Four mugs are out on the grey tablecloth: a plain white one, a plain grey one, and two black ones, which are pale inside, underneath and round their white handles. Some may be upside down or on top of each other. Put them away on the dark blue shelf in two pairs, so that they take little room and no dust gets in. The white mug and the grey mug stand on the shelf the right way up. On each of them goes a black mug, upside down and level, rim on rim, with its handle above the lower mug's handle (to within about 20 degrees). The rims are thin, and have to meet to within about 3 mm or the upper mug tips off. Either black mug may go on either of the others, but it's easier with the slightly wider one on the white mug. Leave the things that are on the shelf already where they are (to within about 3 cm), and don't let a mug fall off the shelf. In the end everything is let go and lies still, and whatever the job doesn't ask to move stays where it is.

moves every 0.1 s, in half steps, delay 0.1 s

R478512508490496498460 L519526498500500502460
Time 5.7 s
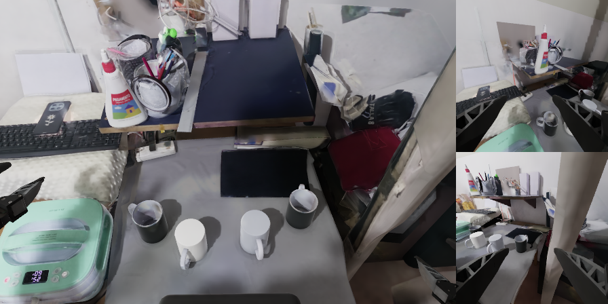C549 R595645318460528587591499542083e571656212 L402614344541527587590501457083e397646227

R458524518481490494460 L539550498500500502460
R429540528472484488473e547464481 L562580494499502504474
R412550533468482485493e558460485 L575594493499502506493e554514438
R398558530472480486500 L582602490e559508430
R400560530479482485500 L584600489500500502500
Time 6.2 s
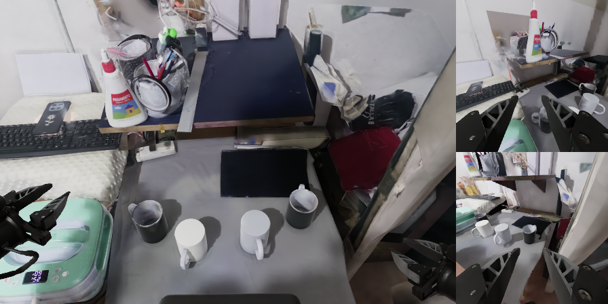C549 R578655325455550574586501552043e578652211 L416633343540529587590504457043e407649218

R398562530486486487500 L582598486504498501500
R396560528496486489500 L583596482
R394562521506490493500 L582596478505498497500
R394562519513494495500 L581594476507494497500
R392560510520500502500 L582594470505490495500
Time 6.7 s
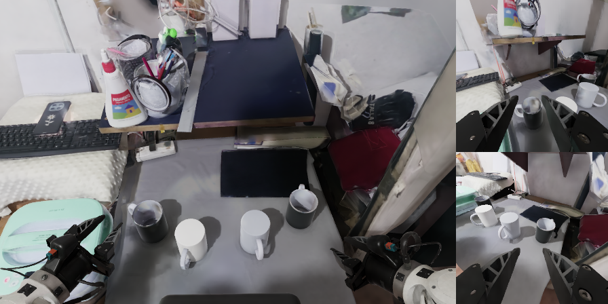C549 R557670332455556569581494558043e577652211 L434656339537525589591507460043e424649205

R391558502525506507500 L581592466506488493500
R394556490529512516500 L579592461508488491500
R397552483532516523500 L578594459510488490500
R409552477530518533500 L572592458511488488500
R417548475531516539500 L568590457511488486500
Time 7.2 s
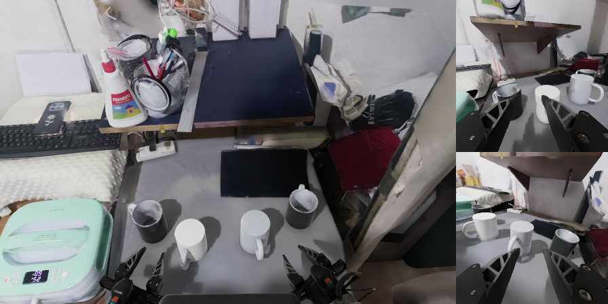C549 R529682332459524588589488545043e554650200 L456680330527513595596505472043e444644195

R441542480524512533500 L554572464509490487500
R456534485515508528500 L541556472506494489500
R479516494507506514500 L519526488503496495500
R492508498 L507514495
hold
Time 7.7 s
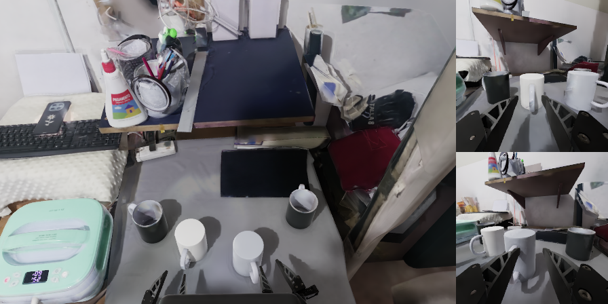C549 R520688329463504593593500537043e543650199 L464691324523506597597500477043e452644195

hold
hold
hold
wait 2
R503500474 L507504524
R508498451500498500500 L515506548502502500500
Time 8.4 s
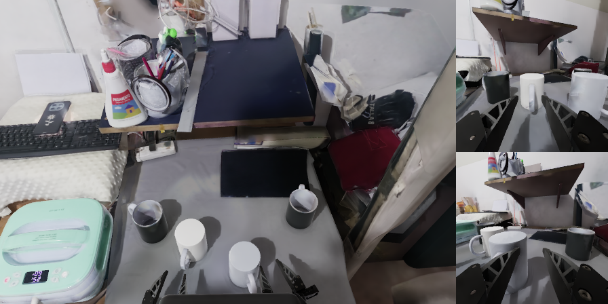C549 R520688328463504593593499537043e544648197 L465692326523506597597500477043e453646196

R507502434498492500500 L517502559
R506502432498490500500 L515504554
R495504434498484500500 L512502543
R482504437498476500500 L509502535
R467504473498478498500 L505502517500500500460
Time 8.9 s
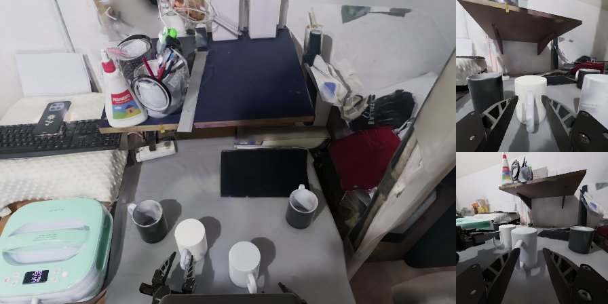C549 R519688311452504587588500548043e548641192 L468692338523505597597500476043e454654203

R454504505500482498500 L501500504500500500460
R452498533502490500500 L500500500500500500473
R460502547 L500500500500500500488
R468500545 L500500500500500500488
R476498536 L500500500500500500488
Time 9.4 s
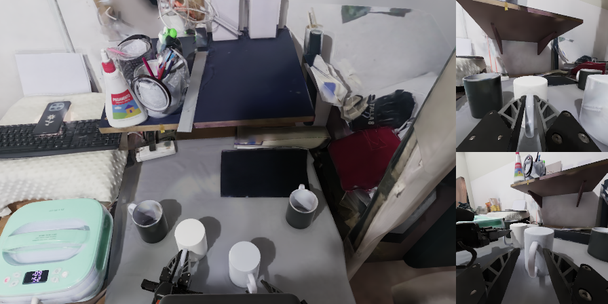C549 R510689317445505584584499555043e549645195 L469692339523505597597500476013e454655204

R500500529 L500480500
R521500525 L500460500
R532500521 L500440500
R531500519 L501428504
R512500511 L501450504
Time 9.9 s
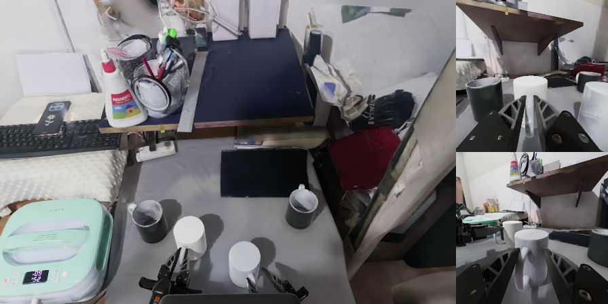C549 R513689324445505584584500555043e550650199 L468685338523507597597500477013e455652202

R496502501 L501474504
R492502498500500500460 L500490502
R498500500500500500460 L500490502
R500502500500500500472 L500490502
R500502498500500500489 L500490502
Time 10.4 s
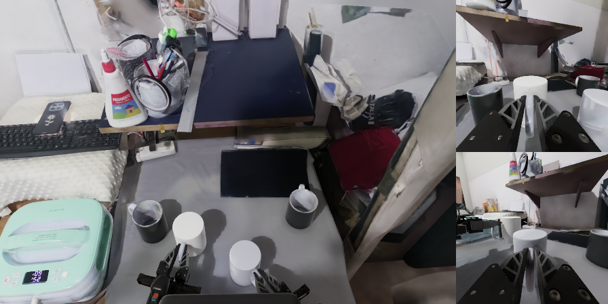C549 R513689324445505584584499555013e550651200 L468682339523506597597500476013e455651201

R500500498500500500489 L500494502
R500500500500500500489 L500496500
hold
hold
hold
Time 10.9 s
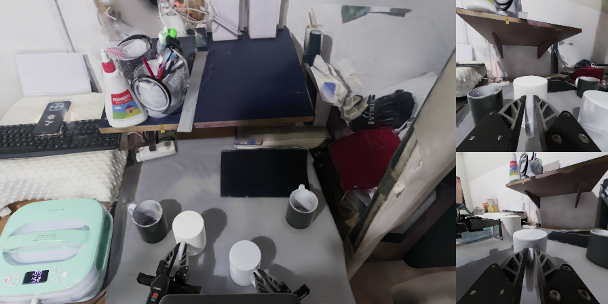C549 R513689324445504584584499555013e550650199 L468682339523505597597500476013e455651201

hold
R500480500
R500460500
R500438502
R500432502
R500454502
R500480502
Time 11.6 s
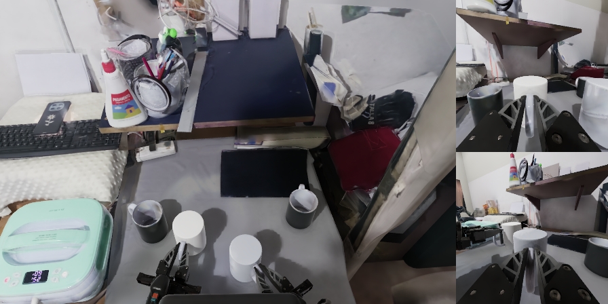C549 R513680324446505584584499555013e550647197 L468681339523505597597500476013e455651201

R500494500
R500494500
R500494502
R500492502
R500492502
R500494502
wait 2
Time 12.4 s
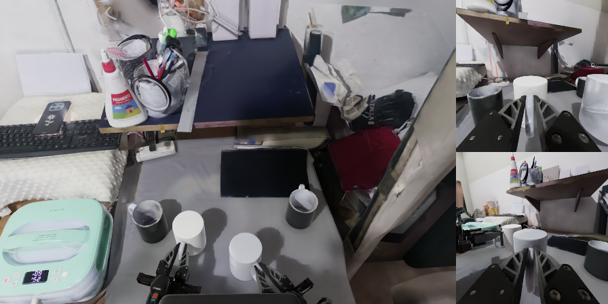C549 R513678324445505584584499555013e549647197 L468681339523505597597500476013e454652201

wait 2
R505482513509502486490 L504478503509504518490
R509462526518504471490 L509458506519506539490
R516436542531508457490 L514434511530510555490
R518426551537510448490 L518424512534510564490
R517418555540512447490 L518414514537508569490
R518416553541512447490 L520414512539506567490
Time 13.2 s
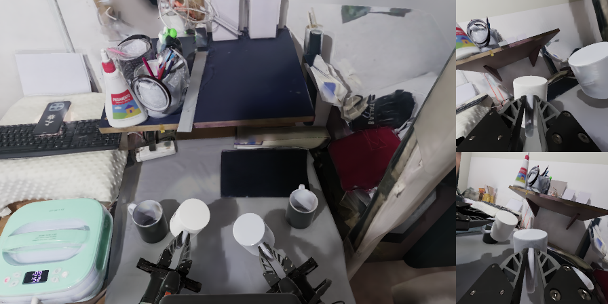C549 R516664335453503588577453543013e548651200 L472666341531495595581553477013e450653202

R516418552541512447490 L520414512539504567490
R516418552542512445490 L522414513539502567490
R516416552541514447490 L521412515542498566490
R518416553543514448490 L521414515542494566490
R516416552544514446490 L523416517542492566490
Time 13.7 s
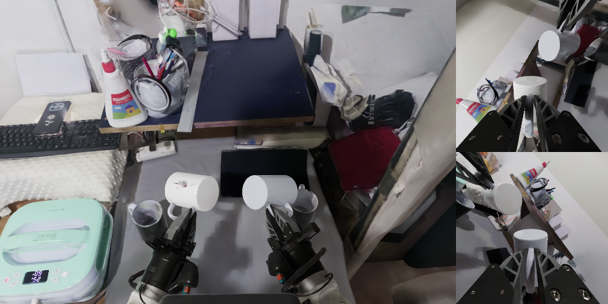C549 R521644348462491592544411509013e549660211 L478645344538484591532595504013e444658208

R518420553544514446490 L525414519542490564490
R515422554544514446490 L525416528542486562490
R517424555542514443490 L525420536540484561490
R517426559540514443490 L526426550535482560490
R518428563540514443490 L528428561533480558490
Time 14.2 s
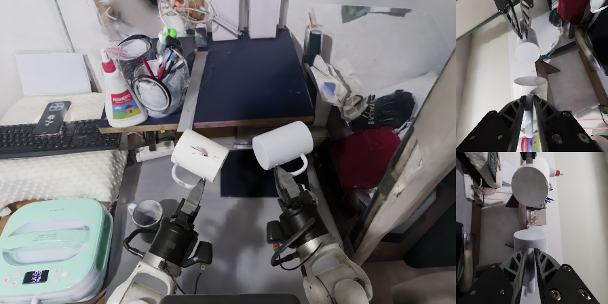C549 R525626362464476590493404471013e558668231 L485626353539476589472589536013e438666225

R519434567539514441490 L526436573528476555490
R520438573537516438490 L524448581523474556490
R518452579531514437490 L525456587517474555490
R516464583526514434490 L522464590511470555490
R515478585520514431490 L520474594505468556490
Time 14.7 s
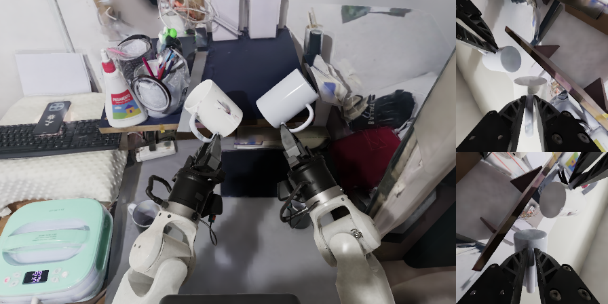C549 R528614378460472587446431452013e572668254 L490615372531479593427558538013e438672254

R515486587517514428490 L517478595503466556490
R514498580511516425490 L514492591497462556490
R514504572510518422490 L513502584492460558490
R509512545507514438490 L511514555494468548490
R508518522505510454490 L504522529496474538490
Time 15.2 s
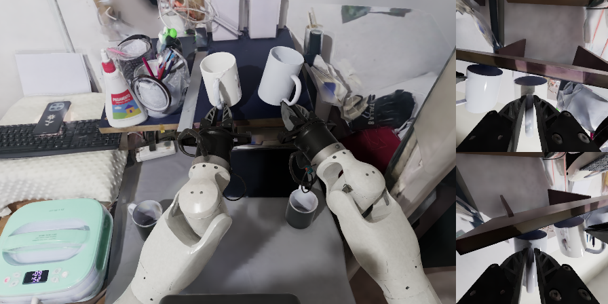C549 R531615398459493591410490458013e588656275 L494614395504493600400508505013e443666283

R503524507503504476490 L502528511496486520490
R505522505502502492490 L503520505e482494509
R505512503 L498510502e478496506
R506504501 L495502503
R504502501 L495498503
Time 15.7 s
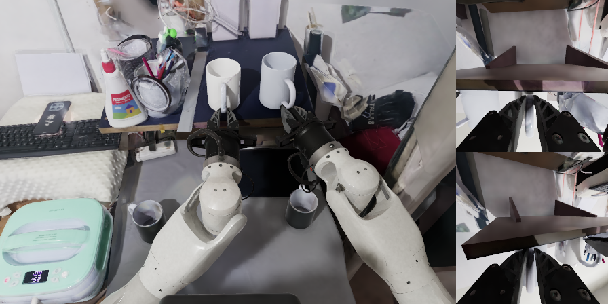C549 R531619399460496591409500459013e592653276 L495619396499496600400500499013e443664287

R504502501 L495496503
R504502501 L495496503
R504502501 L495498503
R504502501 L498498502
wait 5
R502500500500500500531 L500500500
R502500500500500500531 L500502500
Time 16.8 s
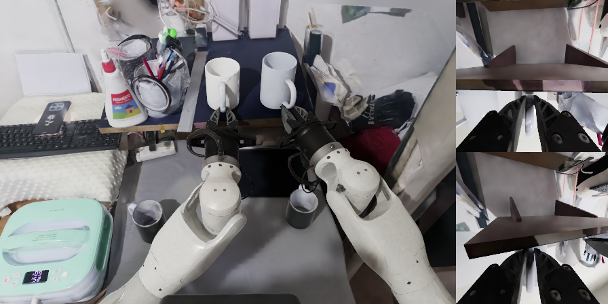C549 R531619399460496591408500460016e592653276 L494619396499495600400500499013e443664288

R500500500500500500523 L500502500500500500530
R498502500500500502505 L500502500500500500530
R509502475 L500504500500500500523
R521504449 L500506500500500500505
R523506437489506494500 L500508471e482504488
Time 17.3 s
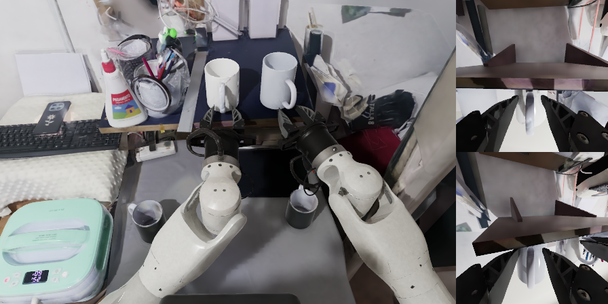C549 R534619395460495592408500460042e593652273 L494619396499494600400500499042e441664287

R519512439478510489500 L502508441e477512475
R490532449470514476500 L505508434496510518500
R471560463463516462500 L506510440495518536500
R446574483474504456500 L501528455494530560500
R444578505492492451500 L505546466493542576500
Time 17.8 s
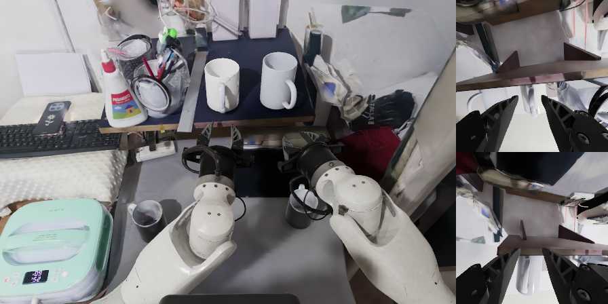C549 R533631385474526593405513470042e597650271 L495622384509499600402480508042e430662284

R454594515490478447500e533438548 L489558475488544577500
R460596518489468447500e540420553 L486564477485546574500e352362525
R480586518482460447500 L471566480476546567500e378348520
R485588511471454451500 L459566483469542563500
R511572506463456452500 L449564481460536555500
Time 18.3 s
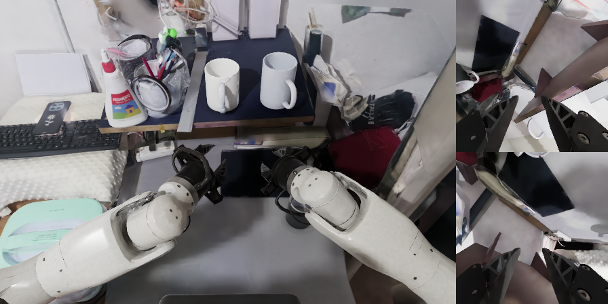C549 R522655387467551579432545442042e602635284 L491640376541533585447432552042e395634288

R520568494453456452500 L434564482455528552500
R540548484451464451500 L422558480452520545500
R549540471447470452500 L419556475449514541500
R563528460450474455500e472394556 L411552474450506537500
R575518454454476458500e471398543 L408550473451502531500e507434518
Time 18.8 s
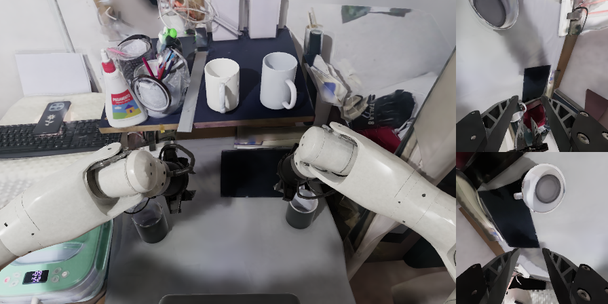C549 R531673378478593528481524405042e600612300 L471659367530584545492456589042e388610291

R586514450463476470500 L408550469452502523500e502444509
R582514447471474482500 L400548469455502519500
R570516455479480492500 L400546469461506512500
R550512467488484500500e516470483 L400544471466510505500
R526506483496492501500e508468489 L415536476475506503500
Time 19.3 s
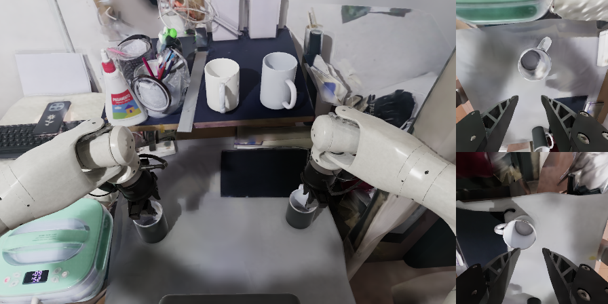C549 R547676367490599502503502400042e599600302 L449671359519598510502490599042e389601292

R515498497 L436528483483504503500e495480493
R500496500 L469514492492504500500e498480498
L487502502
hold
hold
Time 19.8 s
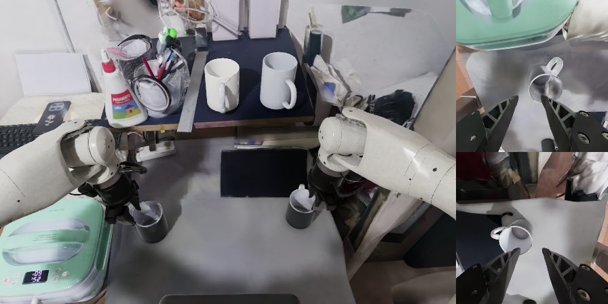C549 R550677365490600501505501400042e600597301 L439675356517598499505500600042e388600291

hold
R496526501 L507524497
R494552501 L513550495
R495564497 L514562491
R495560497 L516558493
R495548497e487508514 L513546497
R497540495e487502512 L511536498e510498512
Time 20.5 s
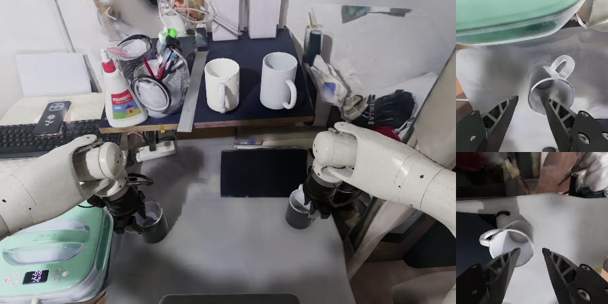C549 R548690365489599501505502400042e598600303 L441688355518598499504500600042e389603292

R502520500498498498460 L506520499500502500460e506492509
R500506500498500500460 L502504500500502500460
R498500500500500500473 L504498501500500500473
R500500500500500500493 L502500500500500500493
hold
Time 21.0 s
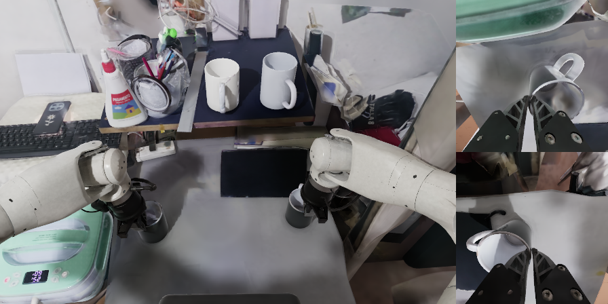C549 R548692365490599500505501400005e597600304 L441690355518598499505500600005e389602294

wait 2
R502480500 L502480500
R502460500 L502460500
R499440506 L501442504
R498434508 L497438504
R498458508 L497460504
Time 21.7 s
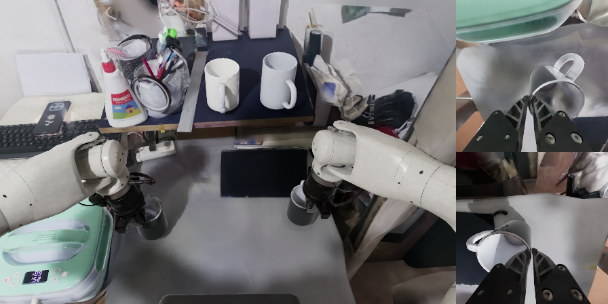C549 R549683365490600499505500400005e598598303 L442681354518598498505501600005e389600293

R499484506 L499486504
hold
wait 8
R495500497505520517497 L513502505504480489496
R487500495507542534497 L529506510509460477496
R484506489503564546497 L542512513508442469496
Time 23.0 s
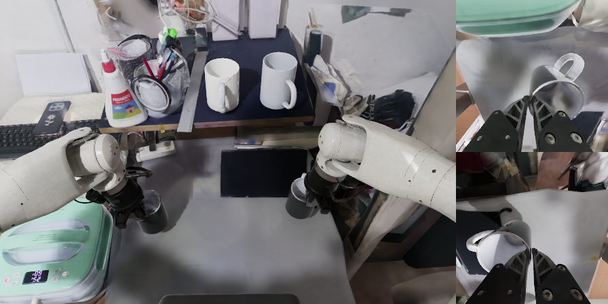C549 R548680366482598505494504400005e601598299 L444679356523597504494497600005e387600290

R474506488501580553497 L556512516510430463496
R473508490495584546497 L554512515506430471496
R473512490485580536497 L553512511501436478496
R468510496478570526497 L554510513497442483496
R473508501474564517497 L548510514492446488496
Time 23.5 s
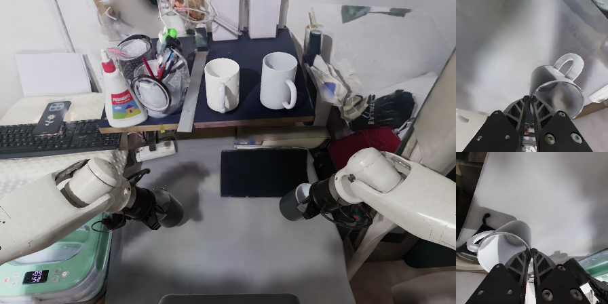C549 R542681366458587527425484436005e610609285 L456682362536588532431502572005e385610284

R470508506469558510497 L554508515487450493496
R468508508466554505497 L558506518486450497496
R469508512464556497497 L558506518481444504496
R472506515463558490497 L557506520476438507496
R468506516464570485497 L553502521471430514496e593498603
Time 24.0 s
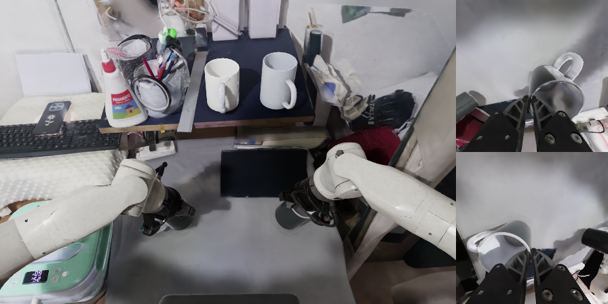C549 R535683368470594519405472491005e603612295 L469684367519593532404510527005e394617296

R470508516466580477497 L545504518467426520496e611488605
R473510513473584472497 L524512513478450516496
R477510512482586468497 L507524507487472512496
R485522503489558475497 L498530502494486507496
R492530500495532487497 L507526497e510484510
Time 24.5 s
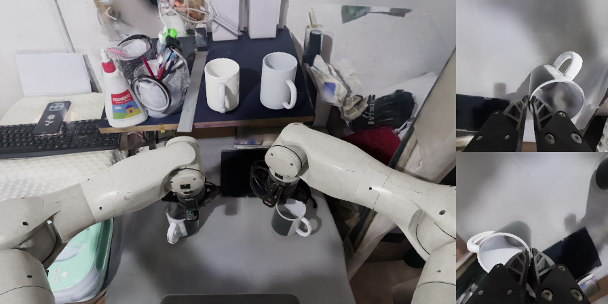C549 R529686372504600509420497560005e586611311 L474688369497598518401500486005e410616311

R504534499497516493497 L502516498e502474509
R500530498
R498518498e495488505
R496510497e495486505 L505500497
L505500497
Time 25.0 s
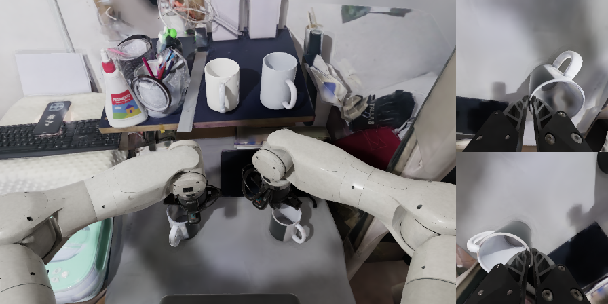C549 R530691372507599507425500566005e582612314 L474690369497598519401499486005e411614312

L504502499
hold
hold
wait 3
R500500500500500500539 L500500498500500500538
R500500500500500500539 L500500498500500500538
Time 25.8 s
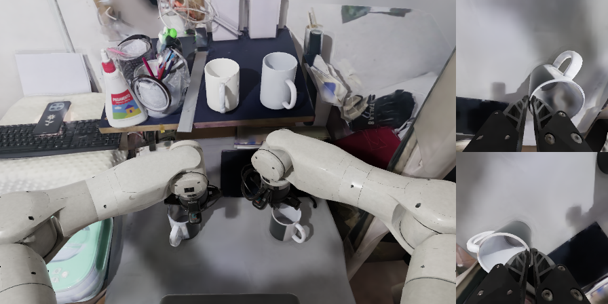C549 R530691372507599507425500566014e581611314 L475690369497598519401499486014e411614313

R500500498500500500528 L500500500500502500528
R500500498500500500508 L500500500500502500508
hold
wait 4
R498472498 L499470494
R496446497e504456503 L500442490e492456500
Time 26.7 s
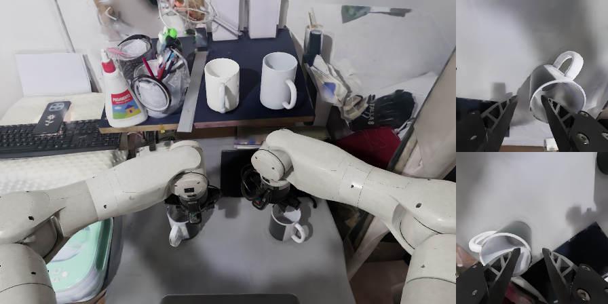C549 R530690371508599507425501566042e583610314 L475689368496598518401499488042e411612312

R492430498501502506500e511446498 L502430492503492496500e486446497
R498428500503504507500 L498434491505486495500
R511462484505522538500 L502466492515450479500
R519490469508538569500 L509492498522416462500
R545510452505548575500 L511508488518410455500
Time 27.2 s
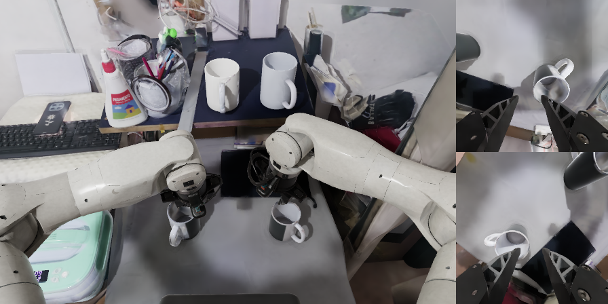C549 R529677369487599511434483573042e591604307 L476676367502596526409513461042e406607310

R539510441502548572500 L515506485517412448500e461540461
R543514439500552569500 L511508484511418439500
R543518441498552569500 L506512479506422432500
R543526441494554568500 L493516482507428428500
R544532446492556568500 L488520477507436426500
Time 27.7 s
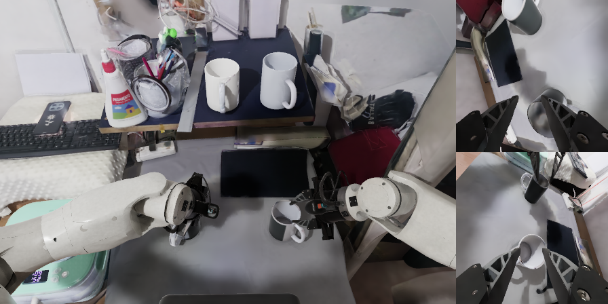C549 R540678358438571533497456590042e616609272 L480678365526584548480553417042e395621295

R542538445490556567500 L475518472506438430500
R543542448488556569500 L472514468507438436500
R538544453486552567500 L462514457510440441500e491560363
R539546457487552565500 L454516448512440443500e496542360
R528538465490540549500 L443520441513446437500
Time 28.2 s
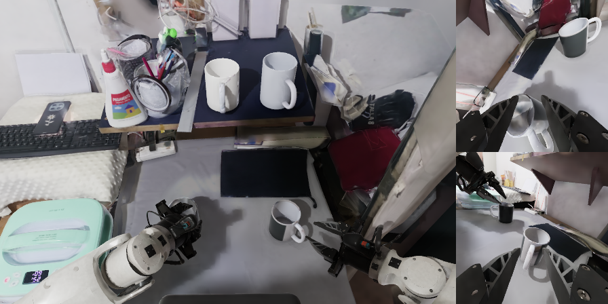C549 R550684348430528566563481575042e619607257 L473680358536556574559549435042e388639264

R517536469491528535500 L443520437515454436500
R509516487496514520500 L435534440514466440500
R502514492497504505500 L441542441514478440500
L445544458509486455500e500484449
L458540467506494469500e508498461
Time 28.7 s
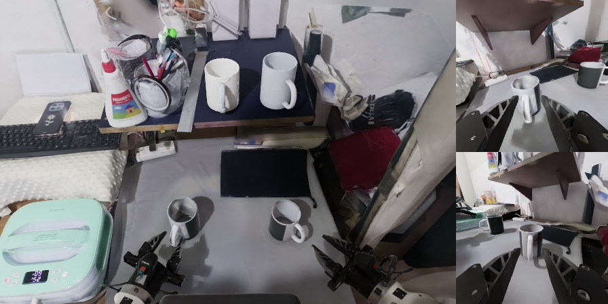C549 R553689344438517576577500563042e618611259 L459686343533522592593506465042e385635240

L477520485505496485500
L489516496
hold
hold
hold
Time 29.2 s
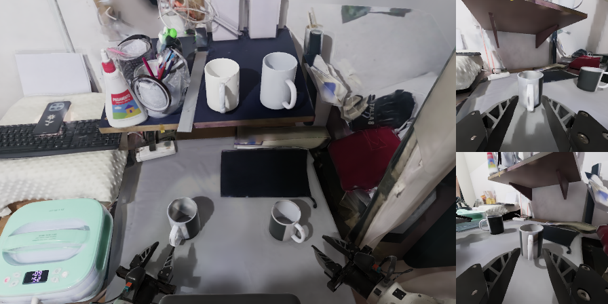C549 R553689343438517576577500563042e618612260 L456689341533517593594500467042e387637237

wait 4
R482504519 L507504524
R461510539500502498500 L515508546
R455506550 L515508554
R460504547 L516510550498498500500
R472504539 L512510541
R477502532 L510506531
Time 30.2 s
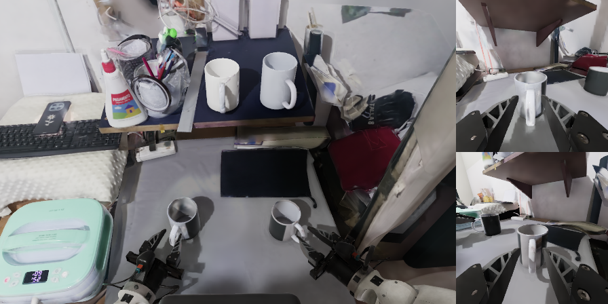C549 R544692353438517577578499563042e616617266 L460691353532518593594500467042e392645239

R490500520502502500460 L505506515500500500460
R498496510502502500460 L501502504500500498460
R502496502500500500473 L500502498500500498473
R500498500500500500488 L500500500500500500485
R500498500500500500488 L500500500500500500485
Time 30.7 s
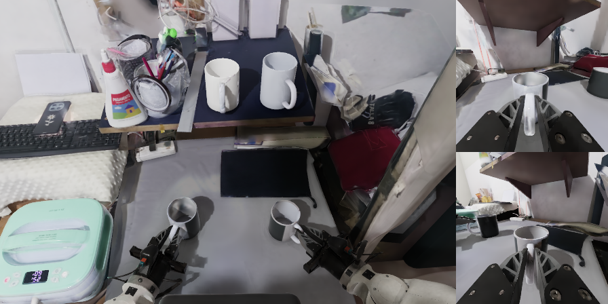C549 R543692355439517577578499562013e615619268 L461691355533518593594500467016e393647240

R500498500500500500488 L500500498500500500485
R500476500 L500480500
R500456500 L500458500
R499438504 L500438502e487480493
R496430507 L502428502e487480493
R497454505 L502454500
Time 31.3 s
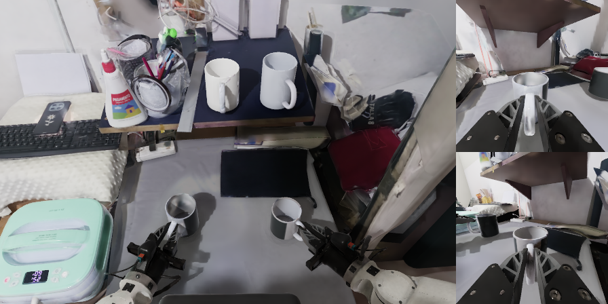C549 R543684355439519577579500562013e617615265 L461683355532519593595500467016e392645240

R497478505 L502478502
R498494502 L500494502
R500494502 L500494502
R499494504 L500494502
R499494504 L500494502
R500494502 L500494502
R500496502 L500494502
L500494502
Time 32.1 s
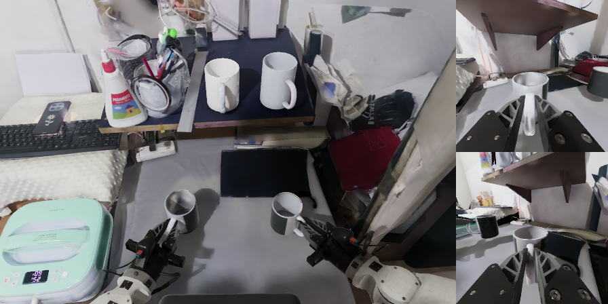C549 R543681355439517577578499562013e617613263 L461681355532518593594500467016e391644239

L500496502
hold
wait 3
R500474500511500484490 L507478493513500515490
R498450502523500470490 L513458488526498532490
R495418503536500456490 L524440481535498546490
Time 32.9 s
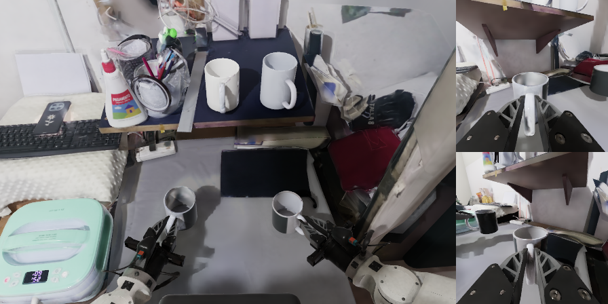C549 R543676355441518579578486561013e618610261 L461675354530512595594515468016e391644240

R493406503543500448490 L529428477544496554490
R493396503548502447490 L533418476548496555490
R491398502548504447490 L531422478544494556490
R491398502550506447490 L529420479544490556490e516520501
R491398502552506447490 L528416481546488556490e518522504
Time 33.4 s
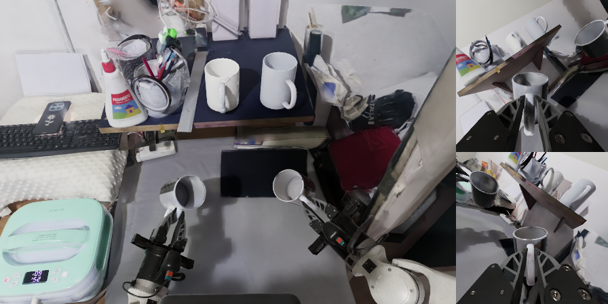C549 R542655356450512586559432544013e619604253 L468657349527489596573567487016e392646241

R493398503550506447490 L528418485543484558490
R495398505550506447490 L531418490543484558490
R492396509552506447490 L531414496543484558490
R494400511552508447490 L528416502541482557490
R493400515552508447490 L526412512541480557490
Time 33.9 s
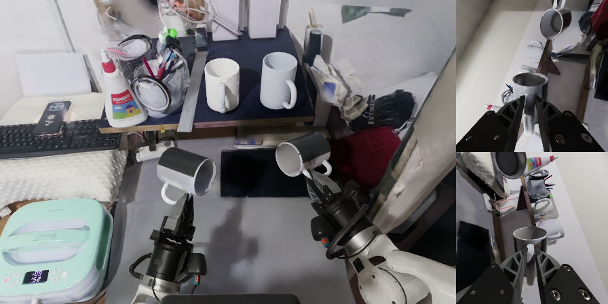C549 R540628358457493590512401498013e619601250 L477634347528464589520593531016e394649249

R492402517552508447490 L526412522540480555490
R491402525552510447490 L524410532538478555490e507504557
R492402531552512447490 L524412540534476554490e514508550
R492406541550512447490 L521414549529472549490
R492410547548514445490 L520412553527470548490
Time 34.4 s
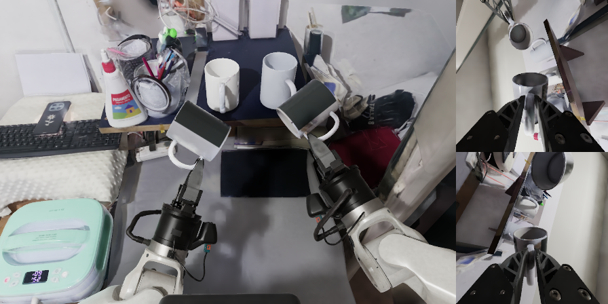C549 R538607364457477587467414461013e619603255 L483614355533454583469577555016e395649263

R492418560544516444490 L523420558521466549490
R490426567540518443490 L524426562516464550490
R488440579533520439490e484540566 L523434568510460549490
R487450585527524438490e479544571 L520440573506456550490e563502589
R492472590519526439490e474536574 L520452580496456548490e573494593
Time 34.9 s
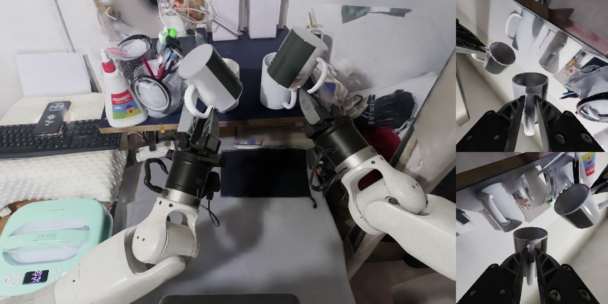C549 R534591381454473585424463447013e617607269 L489597372527458587421541544016e404649284

R494482589512526443490 L517462585488454547490
R493490564506518458490 L520474582483456543490
R491492543504512472490 L521484578479460541490
R496498520500506488490 L517494559482470529490
R497494504 L512500541486480518490
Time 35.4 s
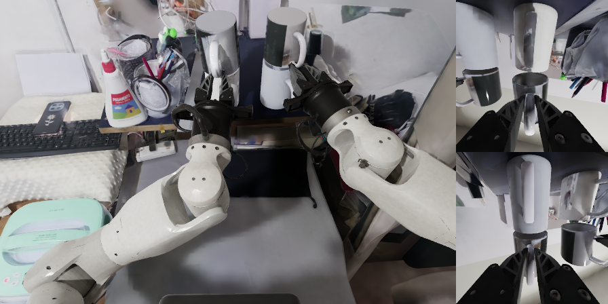C549 R532589398461486591408500460013e611612283 L493590393502479598400504502016e424643306

R500496500 L508502520493492507490
R500496500 L507500506
R500496500 L504500501
L504500501
L504500501
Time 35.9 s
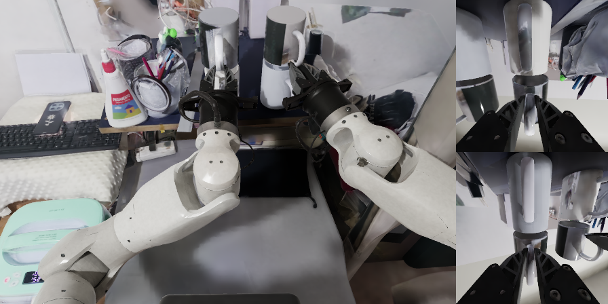C549 R532589398461486591408500460013e611612283 L493590396498483599400500498016e428641309

L504500501
L504500501
L504500499
hold
hold
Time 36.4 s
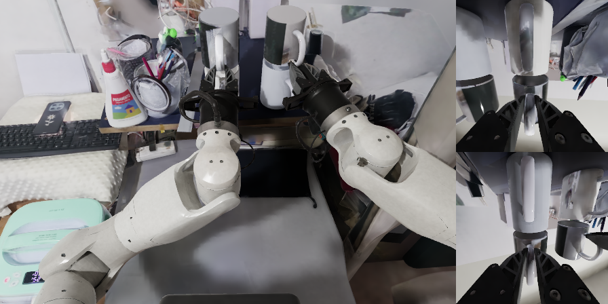C549 R532589398460485591408500460013e611612283 L494590396499483599400501499016e429641309

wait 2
R500508502 L502512500
R500514502500496500490 L502524500502498502490
R500518502 L500526502
R504516503 L495520503
R504510501 L491510502
R502506500 L493506503
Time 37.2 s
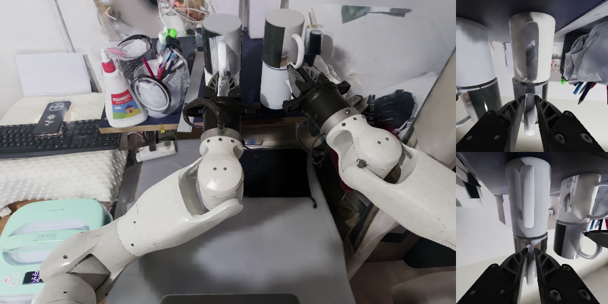C549 R532591398459485590409500458013e611612283 L495594396499482598400500499016e428642308

R502504500 L493502503
L493502503
L493502503
L493502503
hold
hold
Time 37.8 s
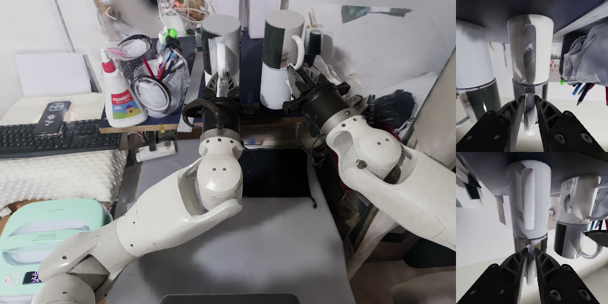C549 R532591398459485590409500458013e611612283 L494594396498482598400500498016e428642308

hold
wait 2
R500500500500500500531 L500500500500500500527
R500500500500500500531 L500500500500500500527
R500502500500500498523 L500502500500500500521
R500504500500500498505
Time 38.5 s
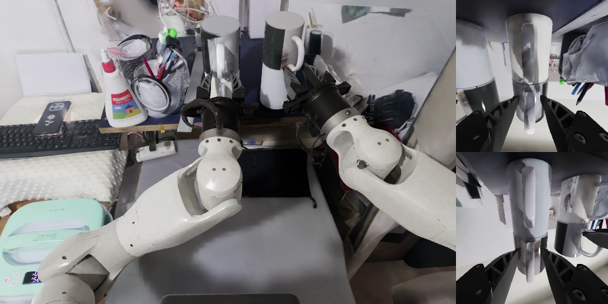C549 R532591398459485590409500458039e611612283 L494594396498482598400500498040e428642308

R498504500
R498504500
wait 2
L502502498
R511506476 L502506472
R522508451 L501510445
R532514435 L505512426
R532512425 L505512417
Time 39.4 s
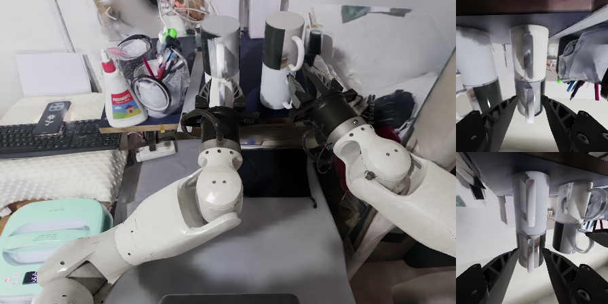C549 R535592392459485590409501459042e614610276 L494596389498482598400500497042e427645306

R528512432 L505512426e509544465
R522512443 L503510437e516546462
R510508469 L505506466
R502506490 L504496489
L502494498
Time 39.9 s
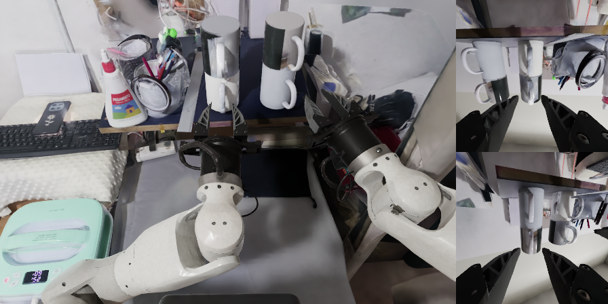C549 R540594379459485590409501458042e618605262 L494599375498482598400499498042e428652299

L500496498
L500496498
L500496498
L500496498
hold
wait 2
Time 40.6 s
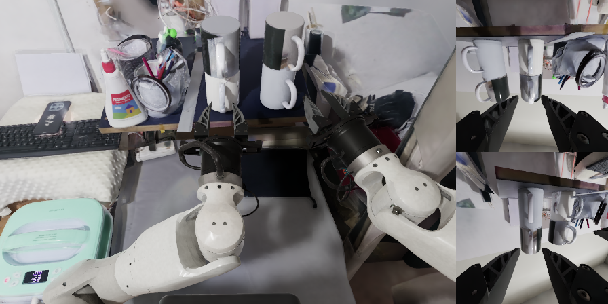C549 R541595379459485590409501458042e618605261 L494598375498482598400500498042e428652299

hold
hold
hold
hold
hold
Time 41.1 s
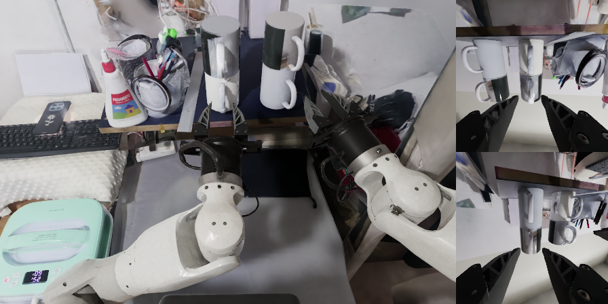C549 R541595379459485590409501458042e618605261 L494598375498482598400500498042e428652299

hold
hold
hold
hold
hold
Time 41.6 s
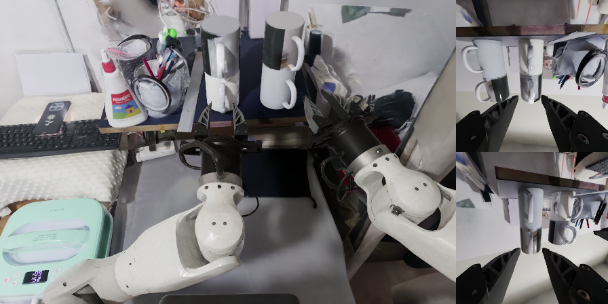C549 R541595379459485590409501458042e618605261 L494598375498482598400500498042e428652299

done
